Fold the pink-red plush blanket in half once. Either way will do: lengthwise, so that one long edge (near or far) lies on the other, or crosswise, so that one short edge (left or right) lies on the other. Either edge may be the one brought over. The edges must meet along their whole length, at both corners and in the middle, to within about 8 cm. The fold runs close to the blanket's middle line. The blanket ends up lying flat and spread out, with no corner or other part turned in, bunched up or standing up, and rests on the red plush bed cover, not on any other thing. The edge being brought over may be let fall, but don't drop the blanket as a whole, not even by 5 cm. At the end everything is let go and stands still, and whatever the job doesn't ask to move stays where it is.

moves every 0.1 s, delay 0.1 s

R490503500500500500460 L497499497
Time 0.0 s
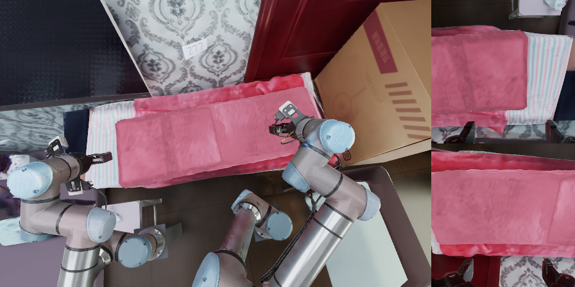C572 R568681325493588548401501483087 L391687297494590543401499488087

R479507499500500500460 L494497493
R459513499499500500460 L488495487
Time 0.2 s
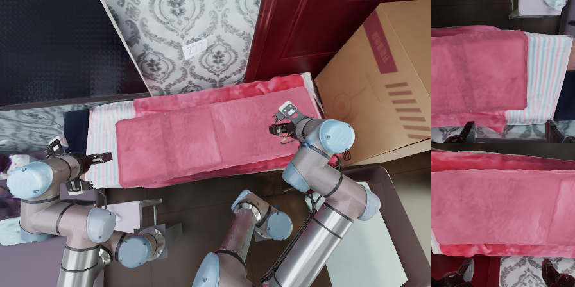C572 R566681325493588548402501483087 L391687297494590543401499488087

R442518498 L482493481
R423525497499500500471 L475490473
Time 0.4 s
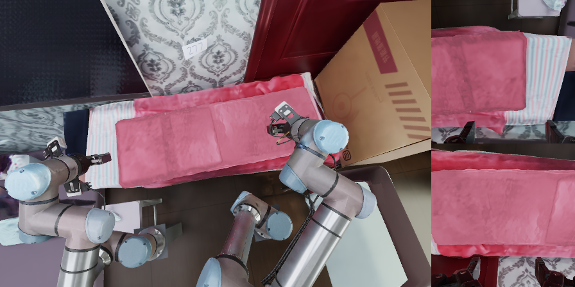C572 R561683325493588547402501483057 L389686296494590543401499488087

R409530497498500500486 L470487467
R399534497 L466485463
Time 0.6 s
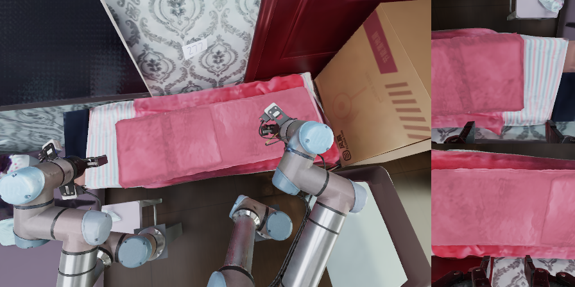C572 R554685325493588547402501483047 L387686293494590543401499488087

R392536496498500499500 L464484460
R389537495497500499500 L463484459
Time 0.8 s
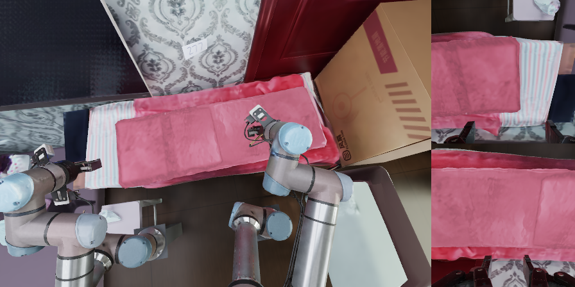C572 R540690325493589546402501483043 L382684288494590543401499488087

R387538495497500499500 L462484458
R387539495497500499500 L462484457
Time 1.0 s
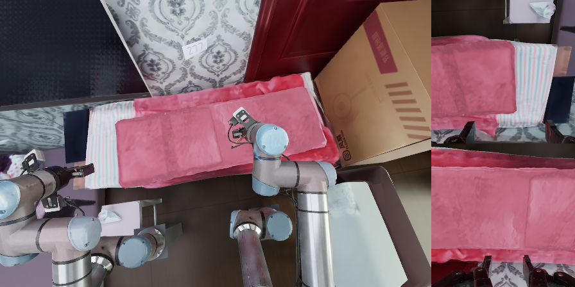C572 R526694325493589545402501483043 L377682283494590542401499488087

R386539495496500499500 L461483457
R386539495496500500500 L462483457
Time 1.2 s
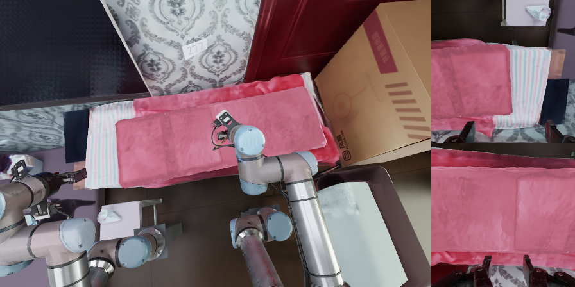C572 R513699325493590543402501482043 L373680278494590542401499488087

R386539495496499500500 L462483458
R387540494496499500500 L462484458
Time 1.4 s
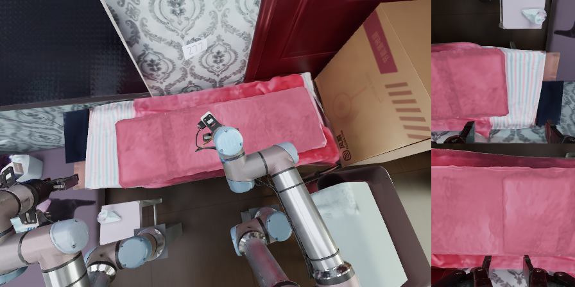C572 R499704324493591541402501482043 L368678273494590543401499488087

R387540494496499499500 L462484458
R387541494496500499500 L461484458
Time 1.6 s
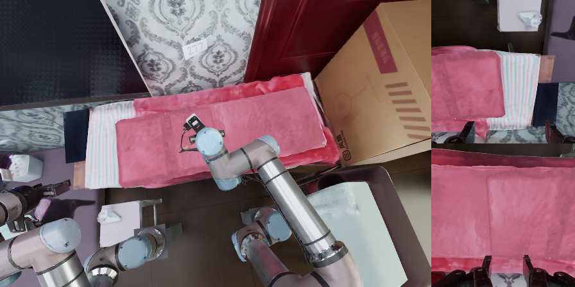C572 R486709324493592539402501482043 L363676268494590543401499488087

R387542495496500499500 L461484458
R388543495495500499500 L464485461
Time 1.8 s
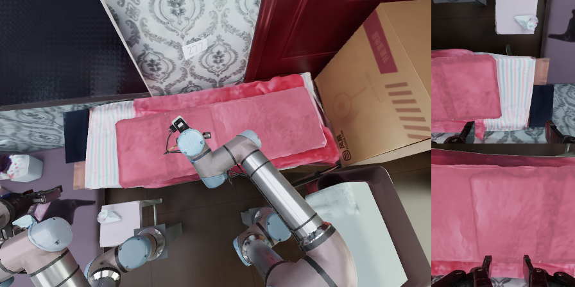C572 R472714324494592538402501482043 L358674263494590543401499488087

R388544495495500499500 L468487464
R389545495495499499500 L474489471
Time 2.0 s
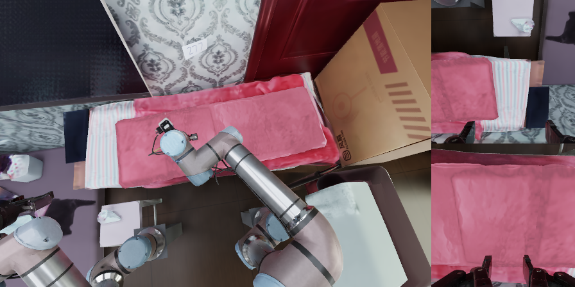C572 R459719323494593536402501482043 L354673258494590543401499488087

R389546495495499499500 L479491476
R390547495495499499500 L486494484
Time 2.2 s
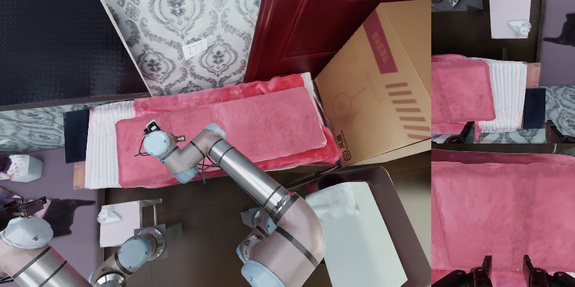C572 R446724323494594534402501481043 L351671255494590543401499488087

R390548495495500499500 L491496490
R391550495496500499500 L495497495
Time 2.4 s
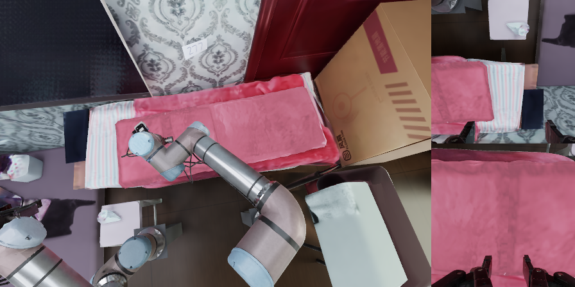C572 R432729323495595532402501481043 L349671253494590543401499488087

R391551495496500499500 L497498498
R392553495496500500500
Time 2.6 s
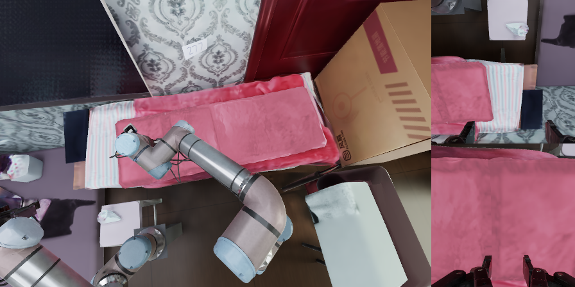C572 R419735323495595530402501481043 L348670253494590543401499488087

R393554495496500500500
R394556495496500500500
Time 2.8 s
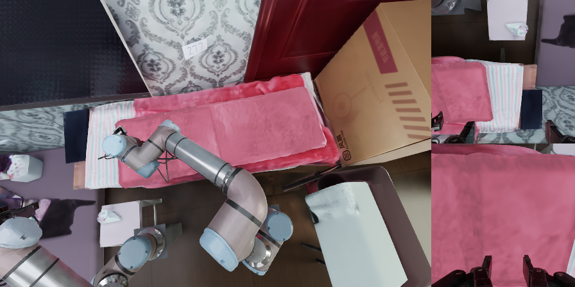C572 R406741323495596529402501481043 L348670252494590543401499488087

R395558495496500500500
R403557495497500499500
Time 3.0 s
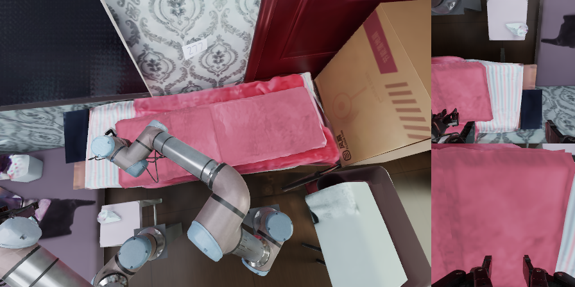C572 R394748322495596527402500481043 L348670252494590543401499488087

R410556495497499499500
R424551496
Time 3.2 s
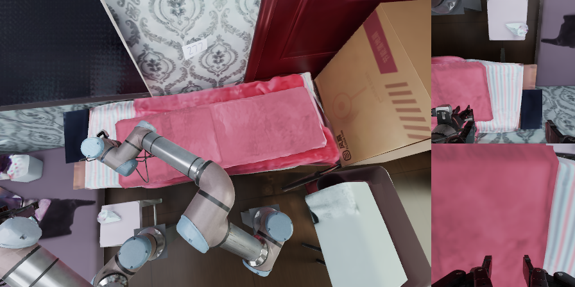C572 R385753322495596526402500481043 L348670253494590543401499488087

R435546496
R450537497498500500500
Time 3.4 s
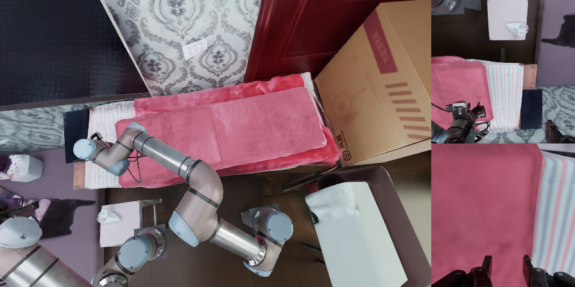C572 R375759322495597525402500480043 L348670253494590543401499488087

R462530497
R476521498
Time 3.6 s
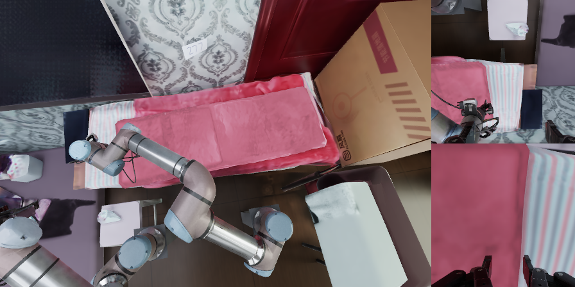C572 R367765322495597524402500480043 L348670253494590543401499488087

R485513498
R492508499
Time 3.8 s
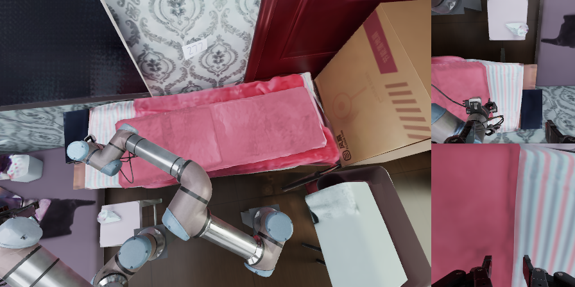C572 R365766322495597524402500480043 L348670253494590543401499488087

R496504499
R498503499
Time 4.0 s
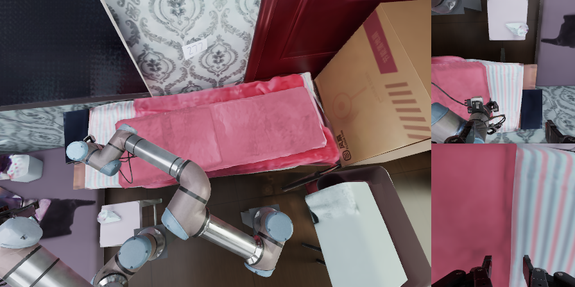C572 R364767322495597524402500480043 L348670253494590543401499488087

R499502499
R499502499
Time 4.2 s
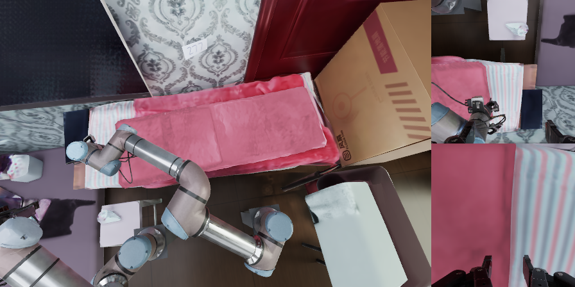C572 R363768322495597524402500480043 L348670253494590543401499488087

hold
hold
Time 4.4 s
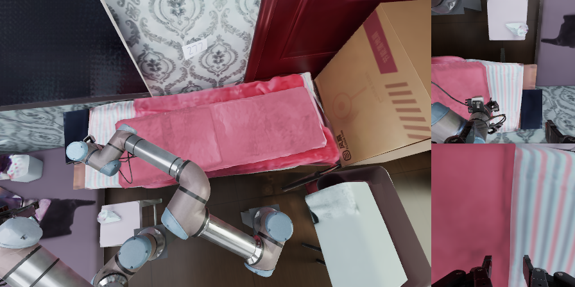C572 R363768321495597524402500481043 L348670253494590543401499488087

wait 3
R500506502
R500512504
R499522506
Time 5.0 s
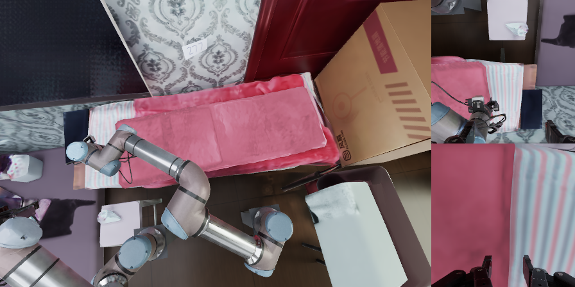C572 R363768321495597524402500481043 L348670253494590543401499488087

R499531508
R499534510
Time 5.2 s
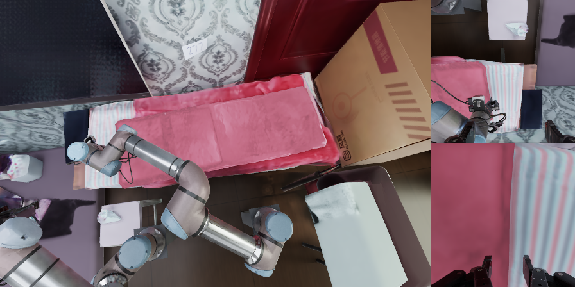C572 R363771322495597524402500480043 L348670253494590543401499488087

R499535510
R499531509
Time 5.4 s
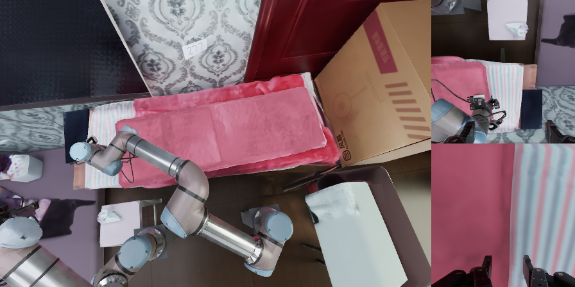C572 R363775323495597524402500481043 L348670253494590543401499488087

R500527507
R500521506
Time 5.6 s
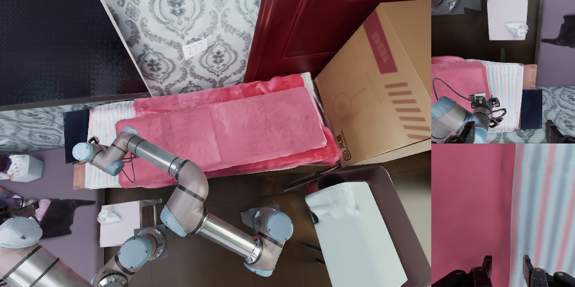C572 R362779324495597524402500481043 L348670253494590543401499488087

R500516505
R501510504
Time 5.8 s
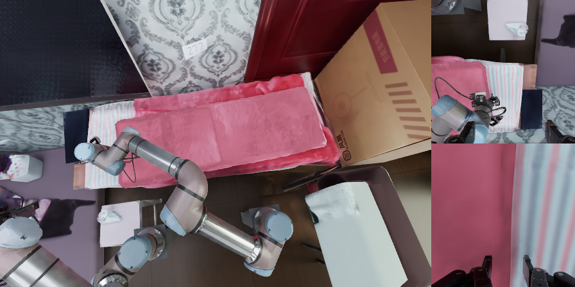C572 R362781324495597524402500481043 L348670253494590543401499488087

R501506503
R501503502
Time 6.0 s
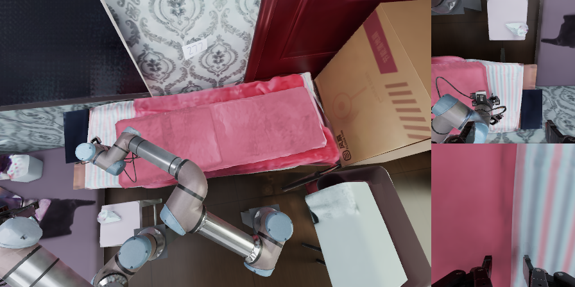C572 R362782325495597524402500481043 L348670253494590543401499488087

R501502502
R501502501
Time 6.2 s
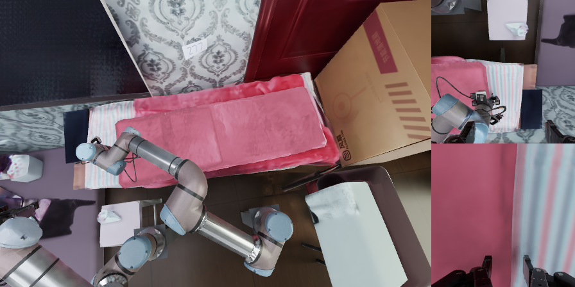C572 R362783325495597524402500480043 L348670253494590543401499488087

R501502501
hold
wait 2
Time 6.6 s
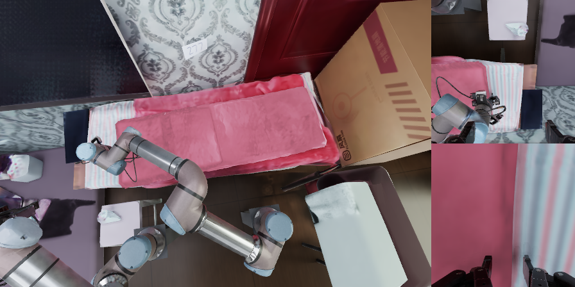C572 R362783325495597524402500480043 L348670253494590543401499488087

hold
hold
R499499500500500500460
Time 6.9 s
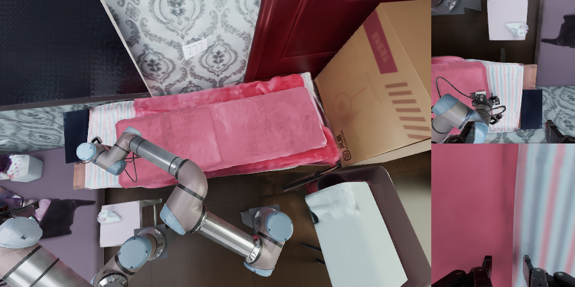C572 R363783325495597524402500481043 L348670253494590543401499488087

R499499500500500500460
R499499500500500500460
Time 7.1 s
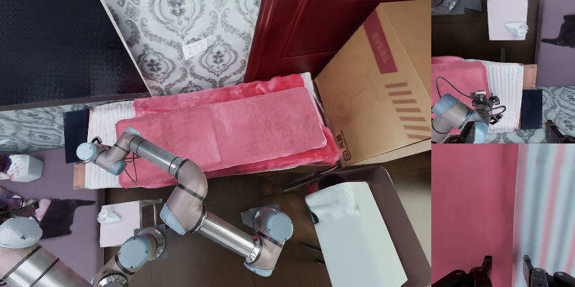C572 R363783325495597524402500481043 L348670253494590543401499488087

hold
R500499500500500500471
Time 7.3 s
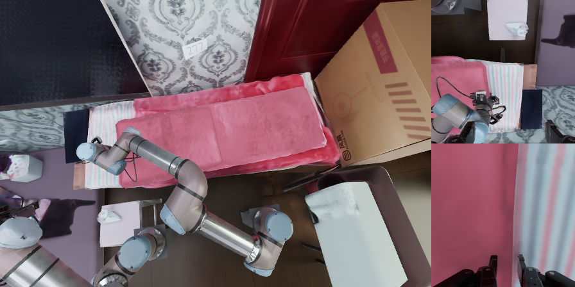C572 R362783325495597523402500480021 L348670253494590543401499488087

R500499500500500500486
R500500500500500500490
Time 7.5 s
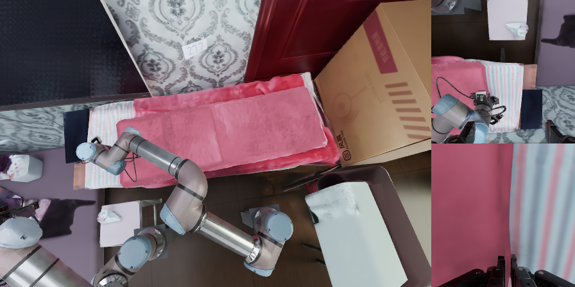C572 R362783325495597523402500480009 L348670253494590543401499488087

R500500500500500500490
R500500500500500500490
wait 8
R500495500
R500490500
R501480500
R502470500
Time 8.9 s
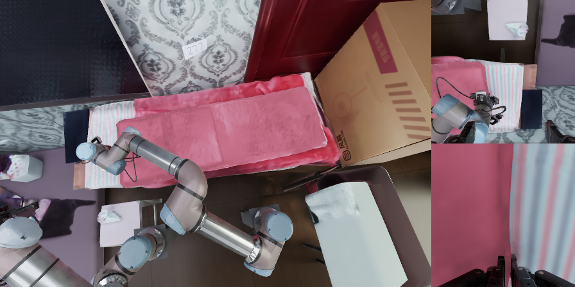C572 R362783325496597523402500480009 L348670253494590543401499488087

R501471500
R501476501
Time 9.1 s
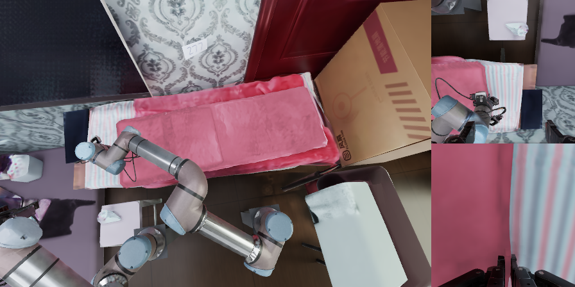C572 R363779325496597523402500480009 L348670253494590543401499488087

R500485501
R500490501
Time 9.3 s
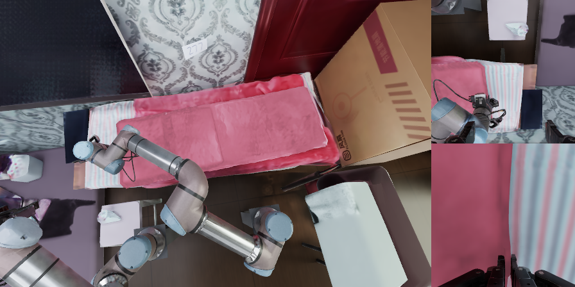C572 R363777325496597523402500480009 L348670253494590543401499488087

R500492501
R500493501
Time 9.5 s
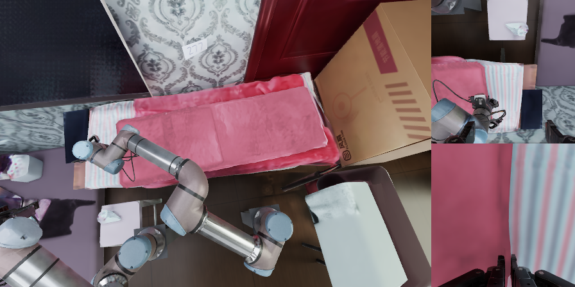C572 R363777325496597523402500480009 L348670253494590543401499488087

R500494501
R499496501
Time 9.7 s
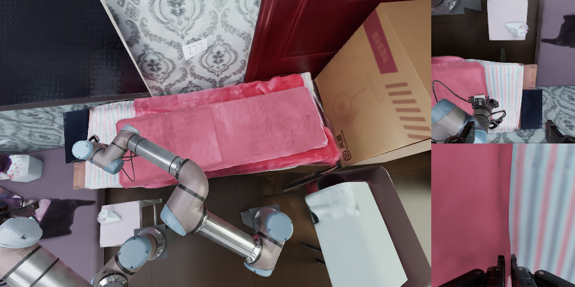C572 R363776325496597523402500481009 L348670253494590543401499488087

R499498500
hold
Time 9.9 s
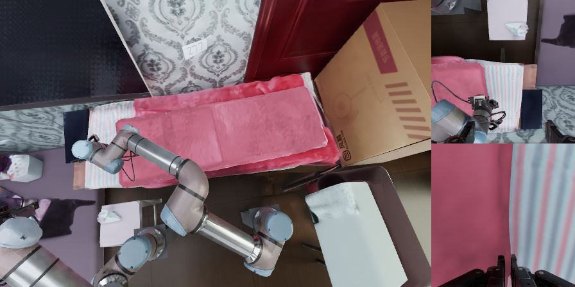C572 R363775325496597523402500481009 L348670253494590543401499488087

hold
hold
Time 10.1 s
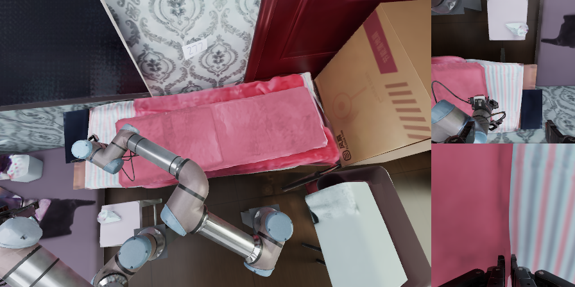C572 R363775325495597524402500481009 L348670253494590543401499488087

hold
R503491500
R505481501
R511460502
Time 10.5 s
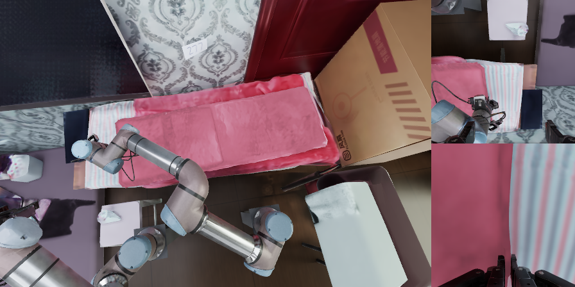C572 R363774325495597524402500481009 L348670253494590543401499488087

R516443503500499501490
R524425505499499502490
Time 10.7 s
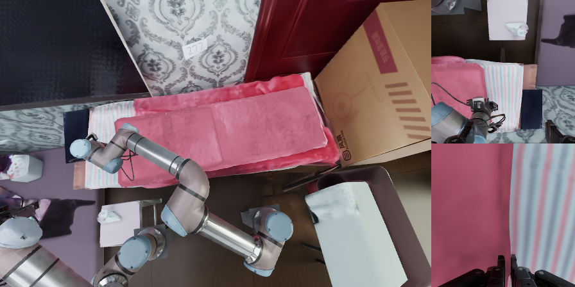C572 R364769325495597524402500480009 L348670253494590543401499488087

R531411507499500503490
R542404509499500505490
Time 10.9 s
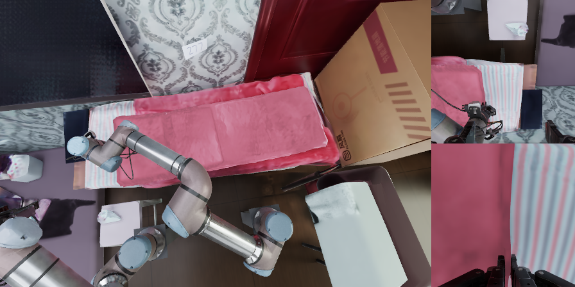C572 R366759326494597523402498480009 L348670253494590543401499488087

R550401510498500506490
R560403512498500507490
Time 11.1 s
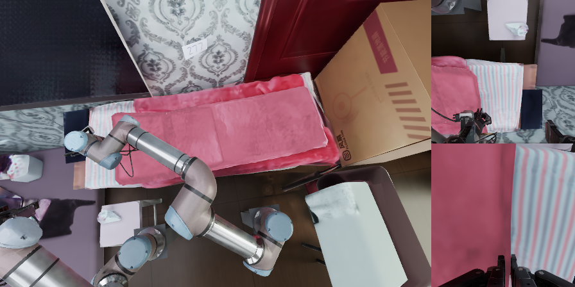C572 R371747327492597523402496480009 L348670253494590543401499488087

R566406513498500508490
R572409514498500509490
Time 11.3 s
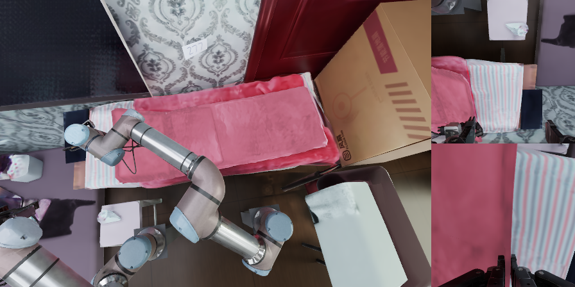C572 R379735329489597522402493480009 L348670253494590543401499488087

R575411515498500509490
R578413516498500509490
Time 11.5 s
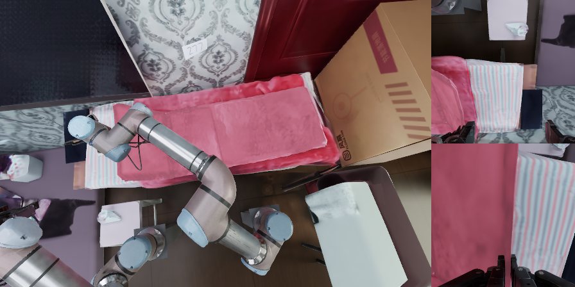C572 R387724330485596522403489480009 L348670253494590543401499488087

R580415516498500508490
R582417516498500507490
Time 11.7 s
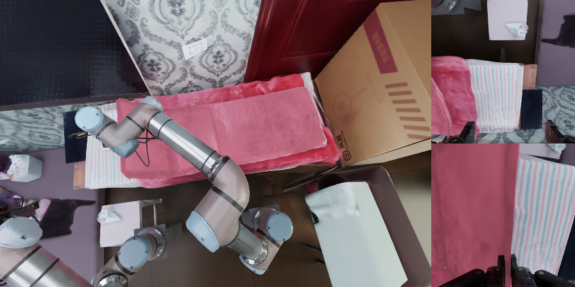C572 R397713332481596521403485480009 L348670253494590543401499488087

R584419516499500506490
R587422517499500504490
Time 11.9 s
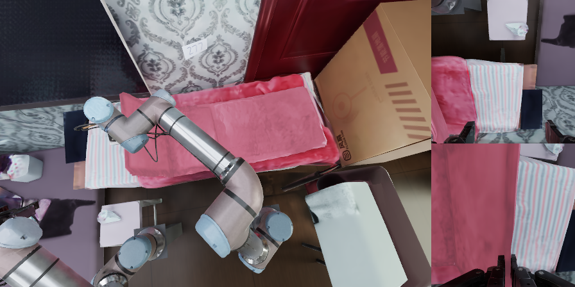C572 R406703334478595520404482480009 L348670253494590543401499488087

R588424517499500503490
R591427518
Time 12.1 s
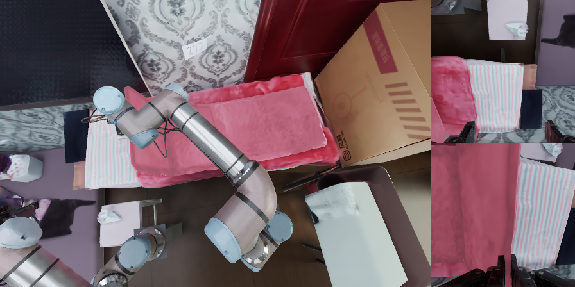C572 R414695336477595520404481480009 L348670253494590543401499488087

R593430518
R597435519
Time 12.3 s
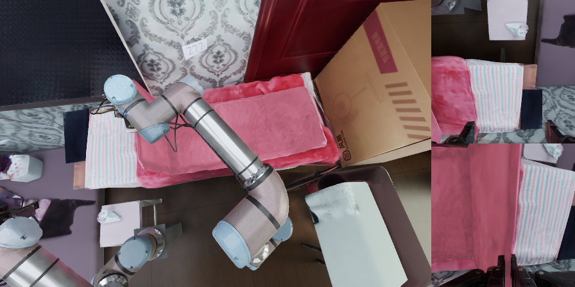C572 R428684339476595520404480480009 L348670253494590543401499488087

R599439519
R603445520
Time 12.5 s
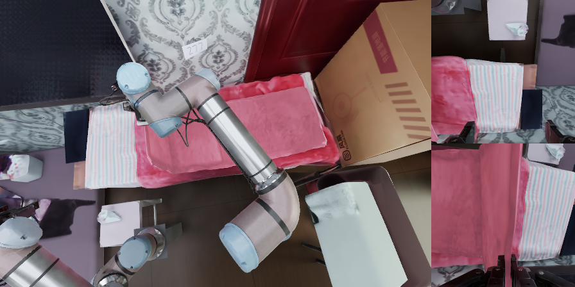C572 R439676341476595520404480480009 L348670253494590543401499488087

R605450521
R608457521500500498490
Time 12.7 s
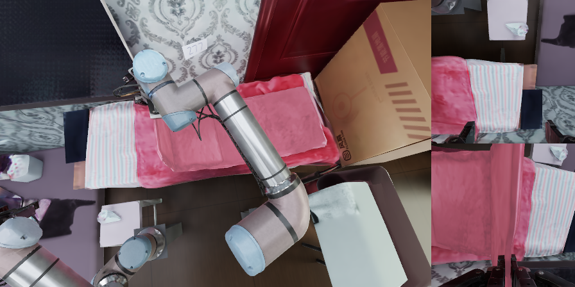C572 R452669344476595520404479480009 L348670253494590543401499488087

R610463522
R612469522501500496490
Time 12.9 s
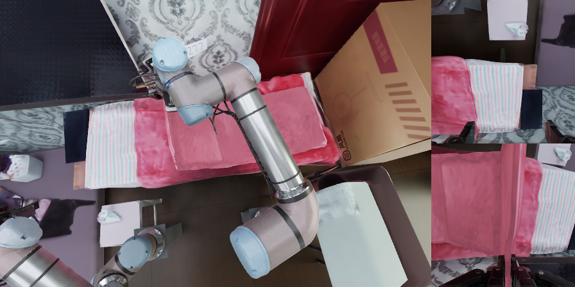C572 R465663346476595520404480480009 L348670253494590543401499488087

R613474522501500495490
R615481523501500493490
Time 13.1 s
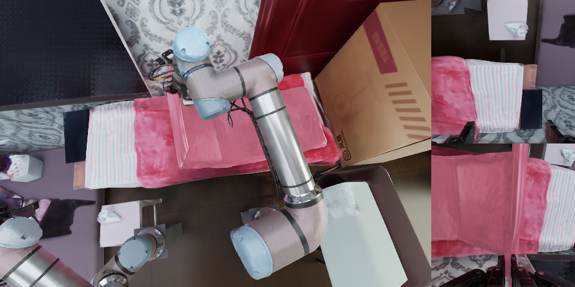C572 R478660349478595521404482480009 L348670253494590543401499488087

R615486523501500492490
R616492523501500492490
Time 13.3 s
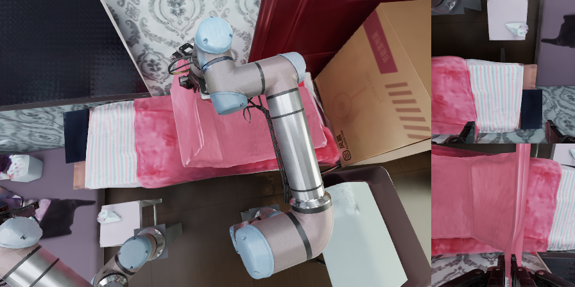C572 R492657352480596521403485480009 L348670253494590543401499488087

R617496523501500492490
R618501523501500491490
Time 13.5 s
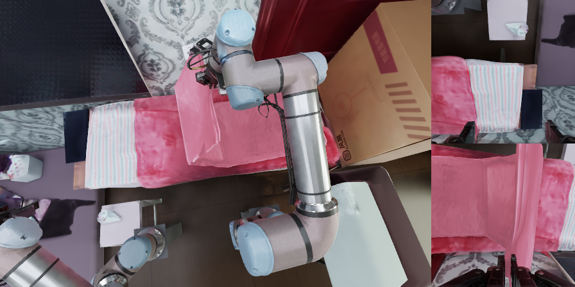C572 R506656354484596522403488480009 L348670253494590543401499488087

R618506523501500491490
R617511523501500491490
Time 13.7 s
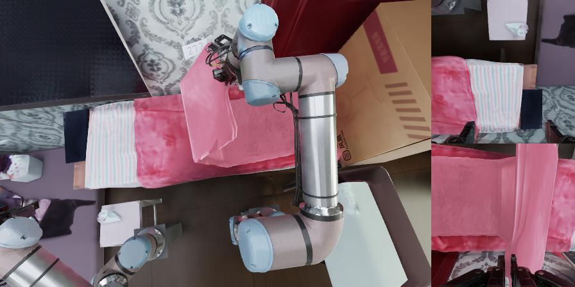C572 R520656357487597523402492480009 L348670253494590543401499488087

R617516523501500491490
R616522523501500491490
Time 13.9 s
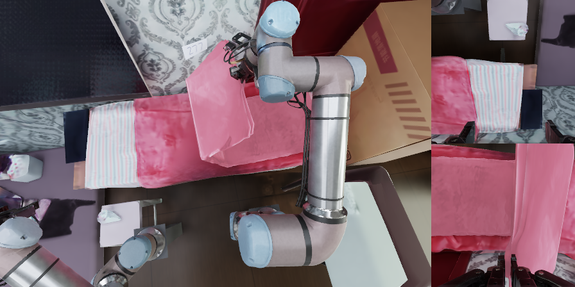C572 R534657360491597523402496480009 L348670253494590543401499488087

R615527523502500491490
R614533523502500491490
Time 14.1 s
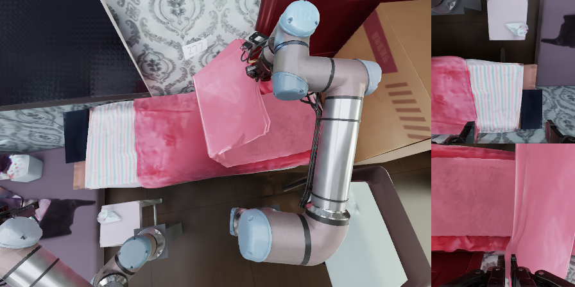C572 R548659363494597524402499480009 L348670253494590543401499488087

R613538523502500491490
R611544522501500491490
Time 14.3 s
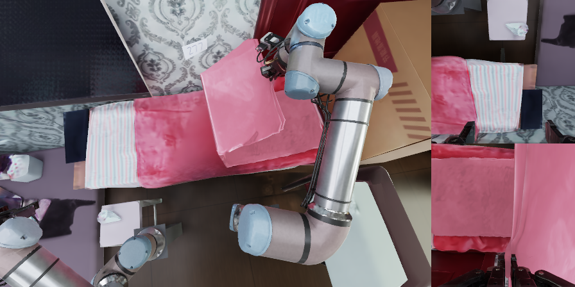C572 R562663365498597525402503480009 L348670253494590543401499488087

R609549522501500491490
R606554521501500491490
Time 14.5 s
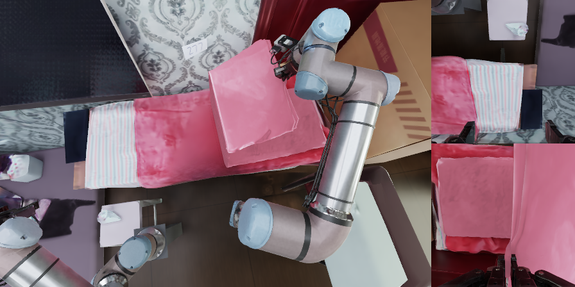C572 R575668368502597526402507480009 L348670253494590543401499488087

R605560521501500491490
R602565520501500492490
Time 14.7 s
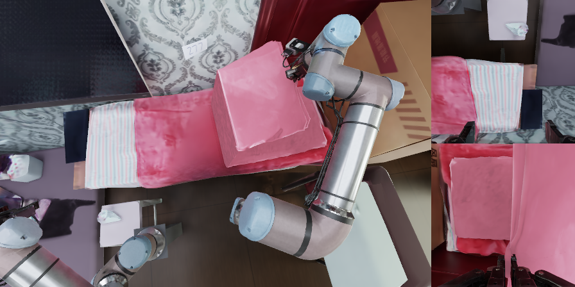C572 R585672370505596526403510480009 L348670253494590543401499488087

R599569520501500492490
R595574519501500492490
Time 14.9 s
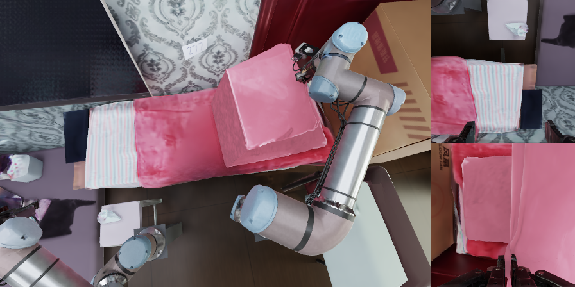C572 R600681373509596527403515480009 L348670253494590543401499488087

R592578518501500492490
R588584517501500492490
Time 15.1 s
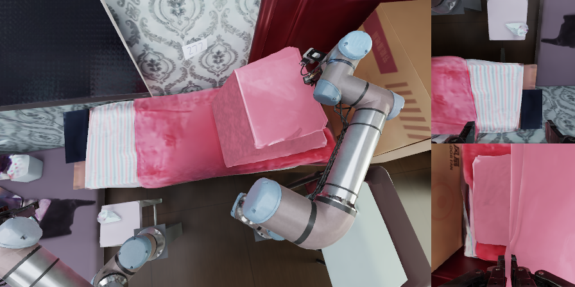C572 R611690375512595528404518480009 L348670253494590543401499488087

R585587516501501492490
R580592515501501493490
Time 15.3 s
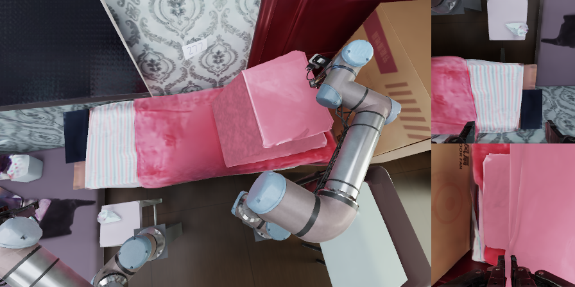C572 R619697377515595528404521480009 L348670253494590543401499488087

R576595514500500494490
R570600513500500495490
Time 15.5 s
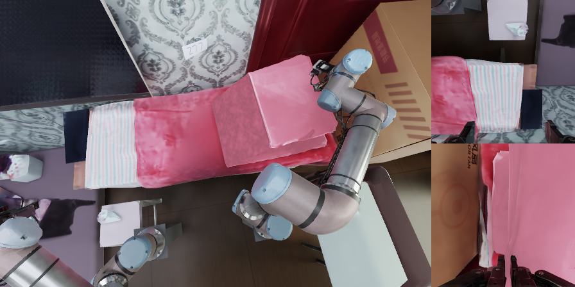C572 R632710379519594529405525481009 L348670253494590543401499488087

R565603512500500497490
R558607510
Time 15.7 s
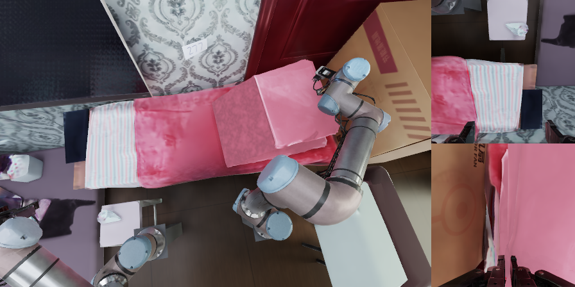C572 R640721381521593529406527481009 L348670253494590543401499488087

R553610509
R543608507
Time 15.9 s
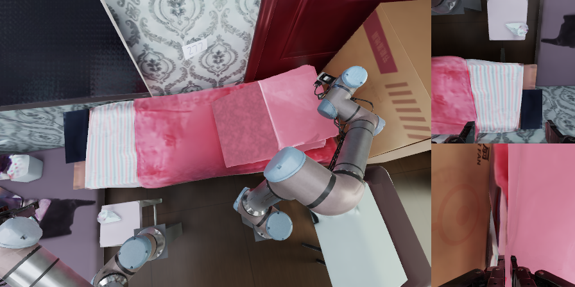C572 R647734382521593529406528481009 L348670253494590543401499488087

R537603505
R524595503
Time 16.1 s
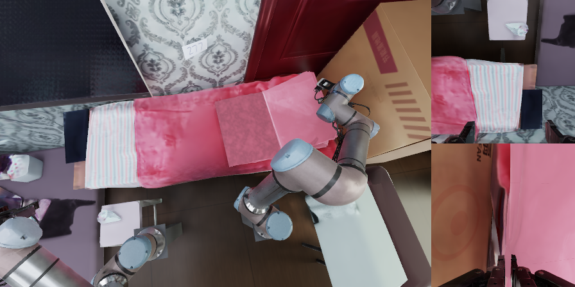C572 R653746384522593530406528481009 L348670253494590543401499488087

R516587501
R510574500
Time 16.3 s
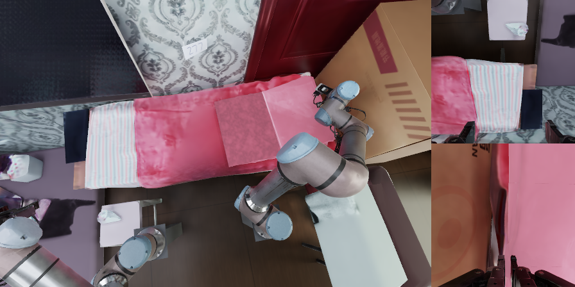C572 R656757384522593530406528481009 L348670253494590543401499488087

R506564499
R503551499
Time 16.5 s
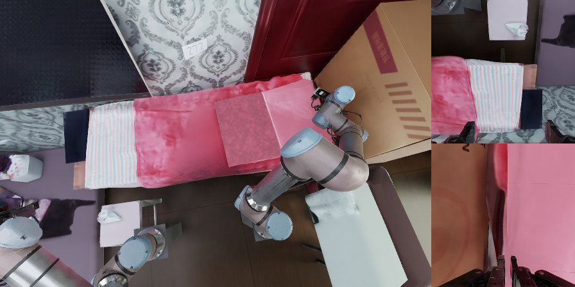C572 R657765384522593530406528481009 L348670253494590543401499488087

R502542499
R500532499
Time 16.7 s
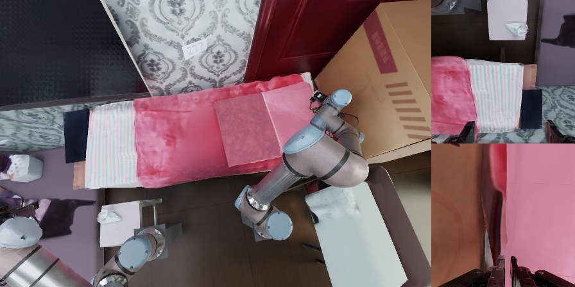C572 R657771384522593529406528481009 L348670253494590543401499488087

R500524498
R500517498
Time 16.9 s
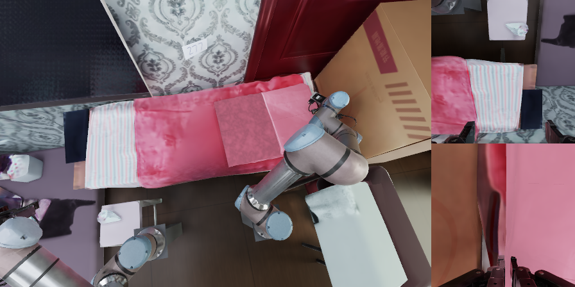C572 R657773384522593529406528481009 L348670253494590543401499488087

R500512498
R500508498
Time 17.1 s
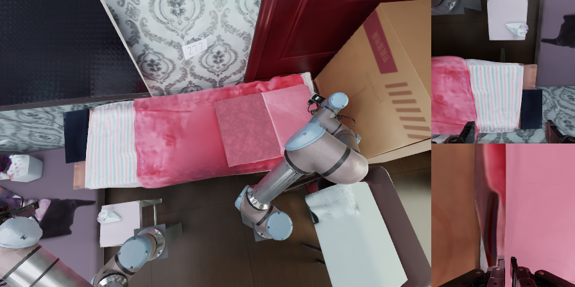C572 R657775384522593529406528481009 L348670253494590543401499488087

R499506498
R499505498
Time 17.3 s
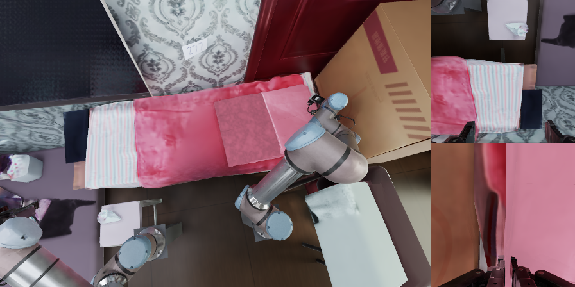C572 R657775384522593529406528481009 L348670253494590543401499488087

R499504498
R499504499
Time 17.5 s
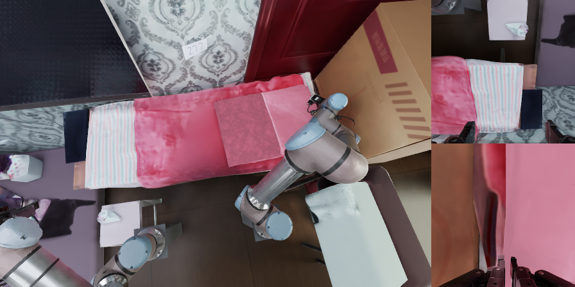C572 R657776384522593529406528481009 L348670253494590543401499488087

R499503499
hold
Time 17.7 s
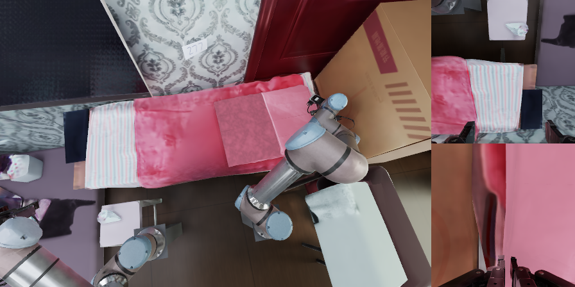C572 R657777384521593529406528481009 L348670253494590543401499488087

hold
hold
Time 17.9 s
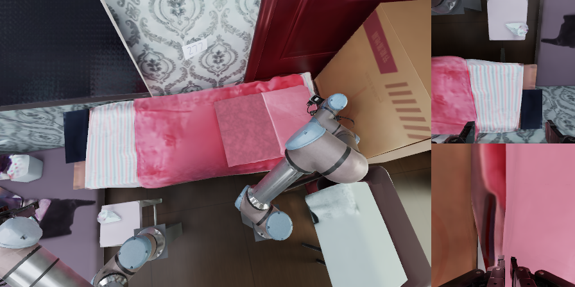C572 R657777384521593529406528481009 L348670253494590543401499488087

hold
hold
R500499500500500500518
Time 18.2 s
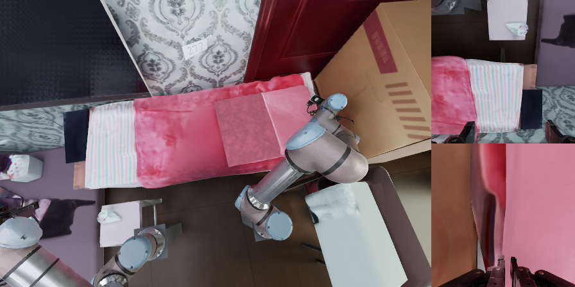C572 R657777384521593529406528481009 L348670253494590543401499488087

R500499500500500500518
R500499500500500500518
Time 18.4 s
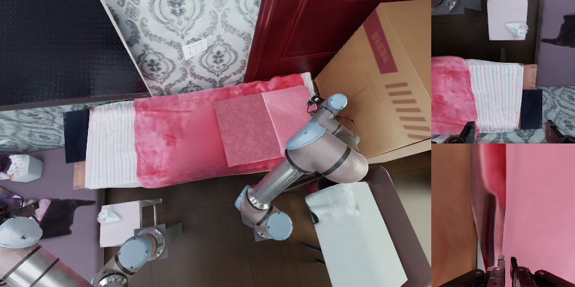C572 R657777384521593529406527481009 L348670253494590543401499488087

R500499500500500500518
R501498501500500500509
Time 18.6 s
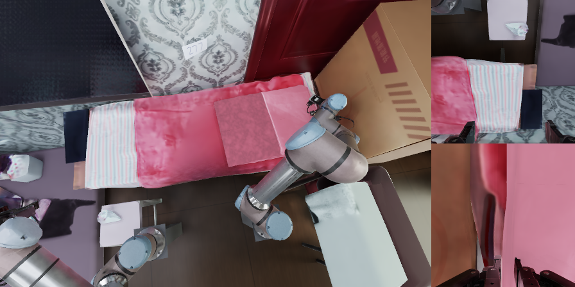C572 R657777384521593529406527481027 L348670253494590543401499488087

hold
R501498501
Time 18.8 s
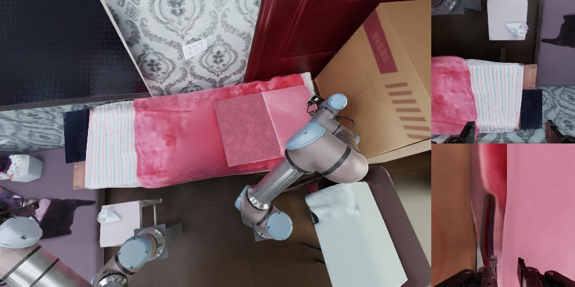C572 R657777384521593529406527481027 L348670253494590543401499488087

R501498501
hold
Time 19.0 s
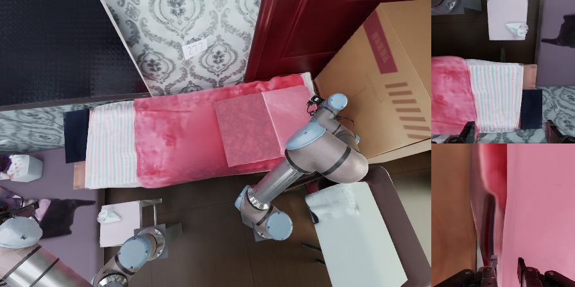C572 R657777384521593529406527481027 L348670253494590543401499488087

hold
hold
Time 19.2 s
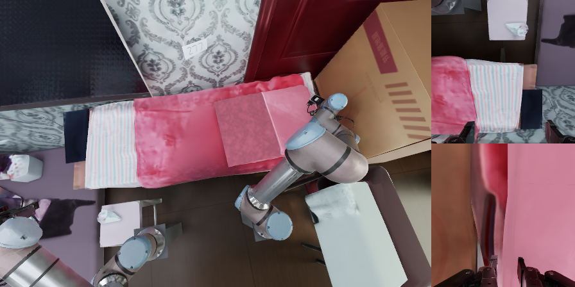C572 R657777384521593529406527481027 L348670253494590543401499488087

hold
R499494500
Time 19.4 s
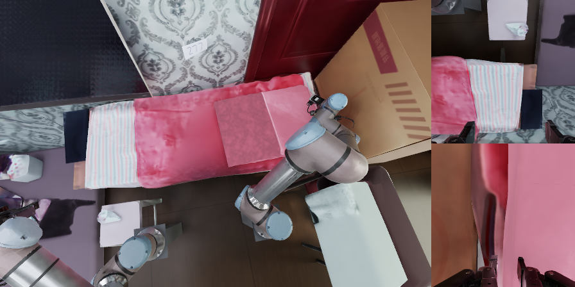C572 R657777384521593529406527481027 L348670253494590543401499488087

R497489499
R493473497
R488459495
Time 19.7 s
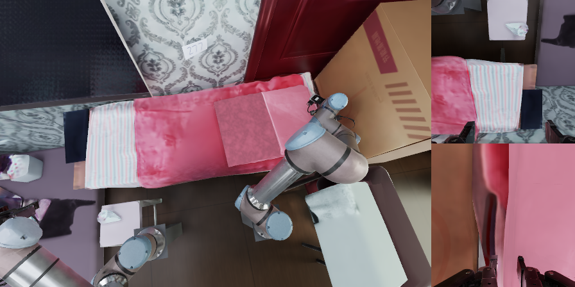C572 R657775384521593529406527481027 L348670253494590543401499488087

R480442491
R473428486
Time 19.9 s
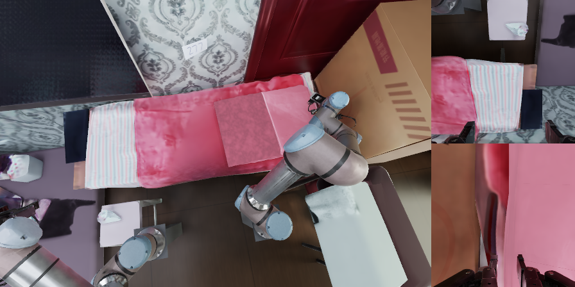C572 R656769383521593529406528481027 L348670253494590543401499488087

R469425482
R465427478
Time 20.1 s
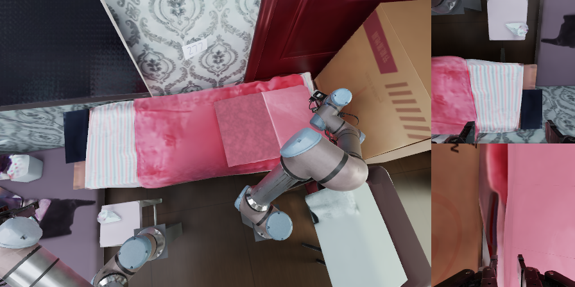C572 R653760382521593529406528481027 L348670253494590543401499488087

R469439479
R472451481
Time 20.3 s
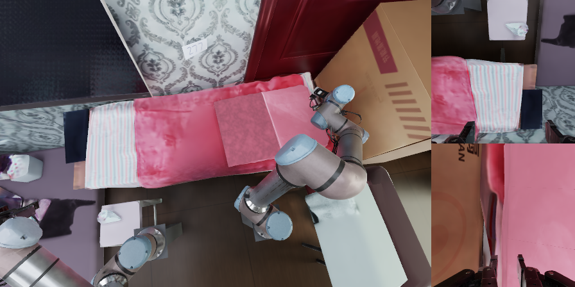C572 R649751379521593529406528481027 L348670253494590543401499488087

R481468486
R487482491
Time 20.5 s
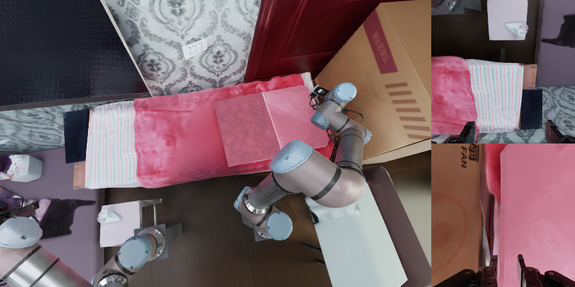C572 R646745377521593529406528481027 L348670253494590543401499488087

R493492494
R496497496
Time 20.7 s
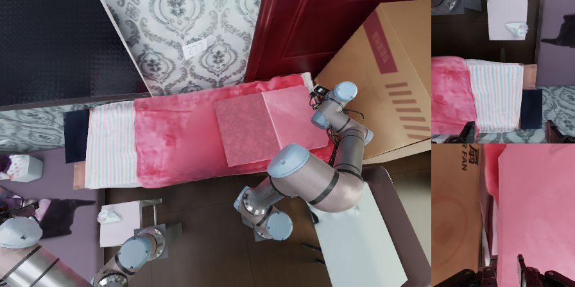C572 R644743377521593529406528481027 L348670253494590543401499488087

R497500498
R498501498
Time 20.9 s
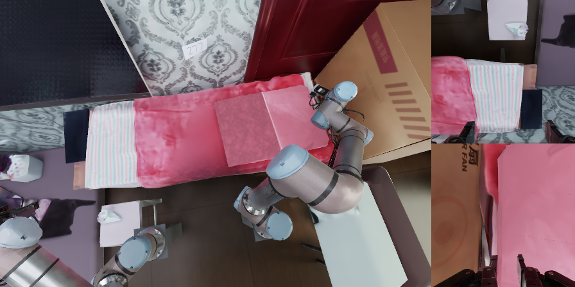C572 R644742376521593529406528481027 L348670253494590543401499488087

R498502499
R499502499
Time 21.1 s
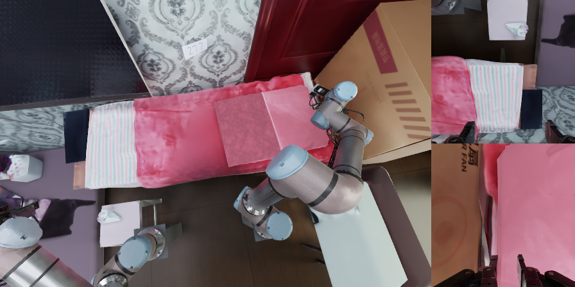C572 R644742376521593529406528481027 L348670253494590543401499488087

hold
hold
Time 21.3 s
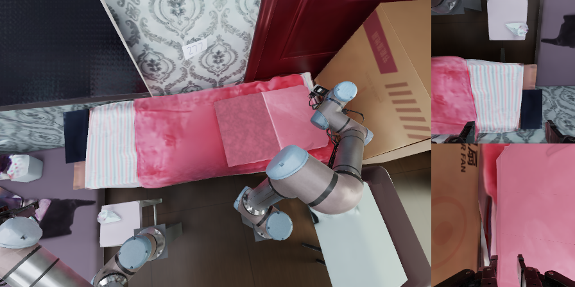C572 R644743376521593529406527481027 L348670253494590543401499488087

hold
hold
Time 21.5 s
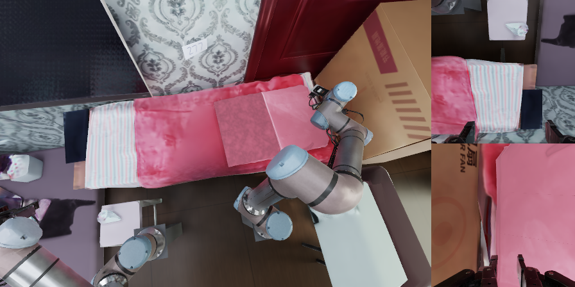C572 R643743376521593529406527481027 L348670253494590543401499488087

hold
hold
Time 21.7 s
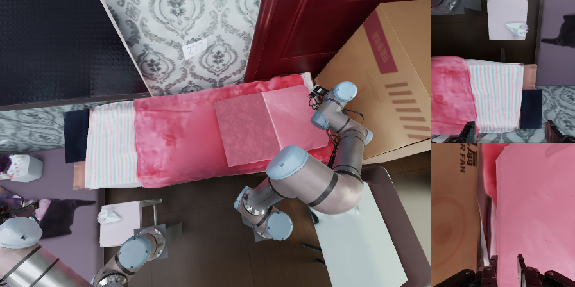C572 R643743376521593529406527481027 L348670253494590543401499488087

hold
hold
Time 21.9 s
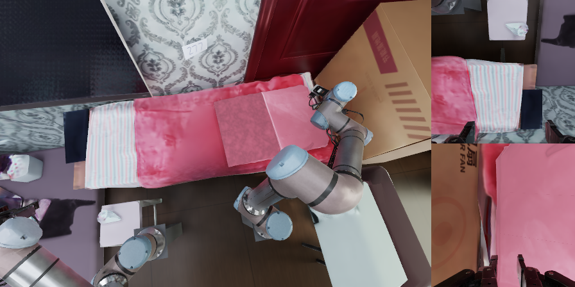C572 R643743376521593529406527481027 L348670253494590543401499488087

hold
hold
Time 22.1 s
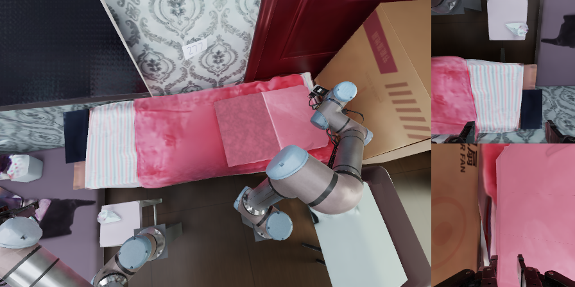C572 R644743376521593529406527481027 L348670253494590543401499488087

hold
hold
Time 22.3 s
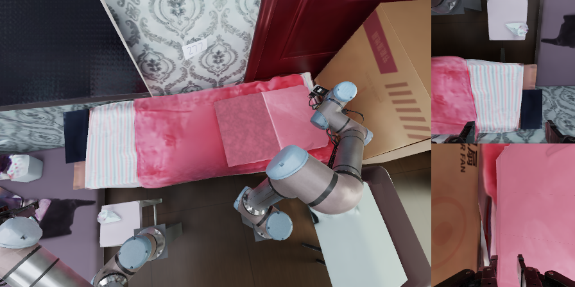C572 R644743376521593529406527481027 L348670253494590543401499488087

hold
hold
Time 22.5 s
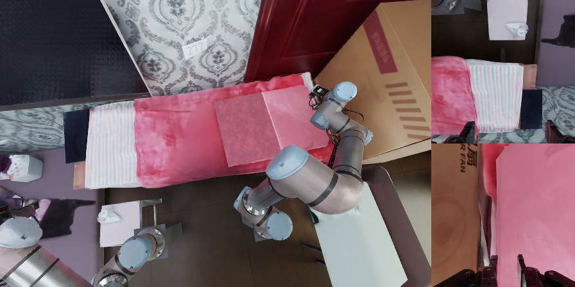C572 R644743376521593529406527481027 L348670253494590543401499488087

done
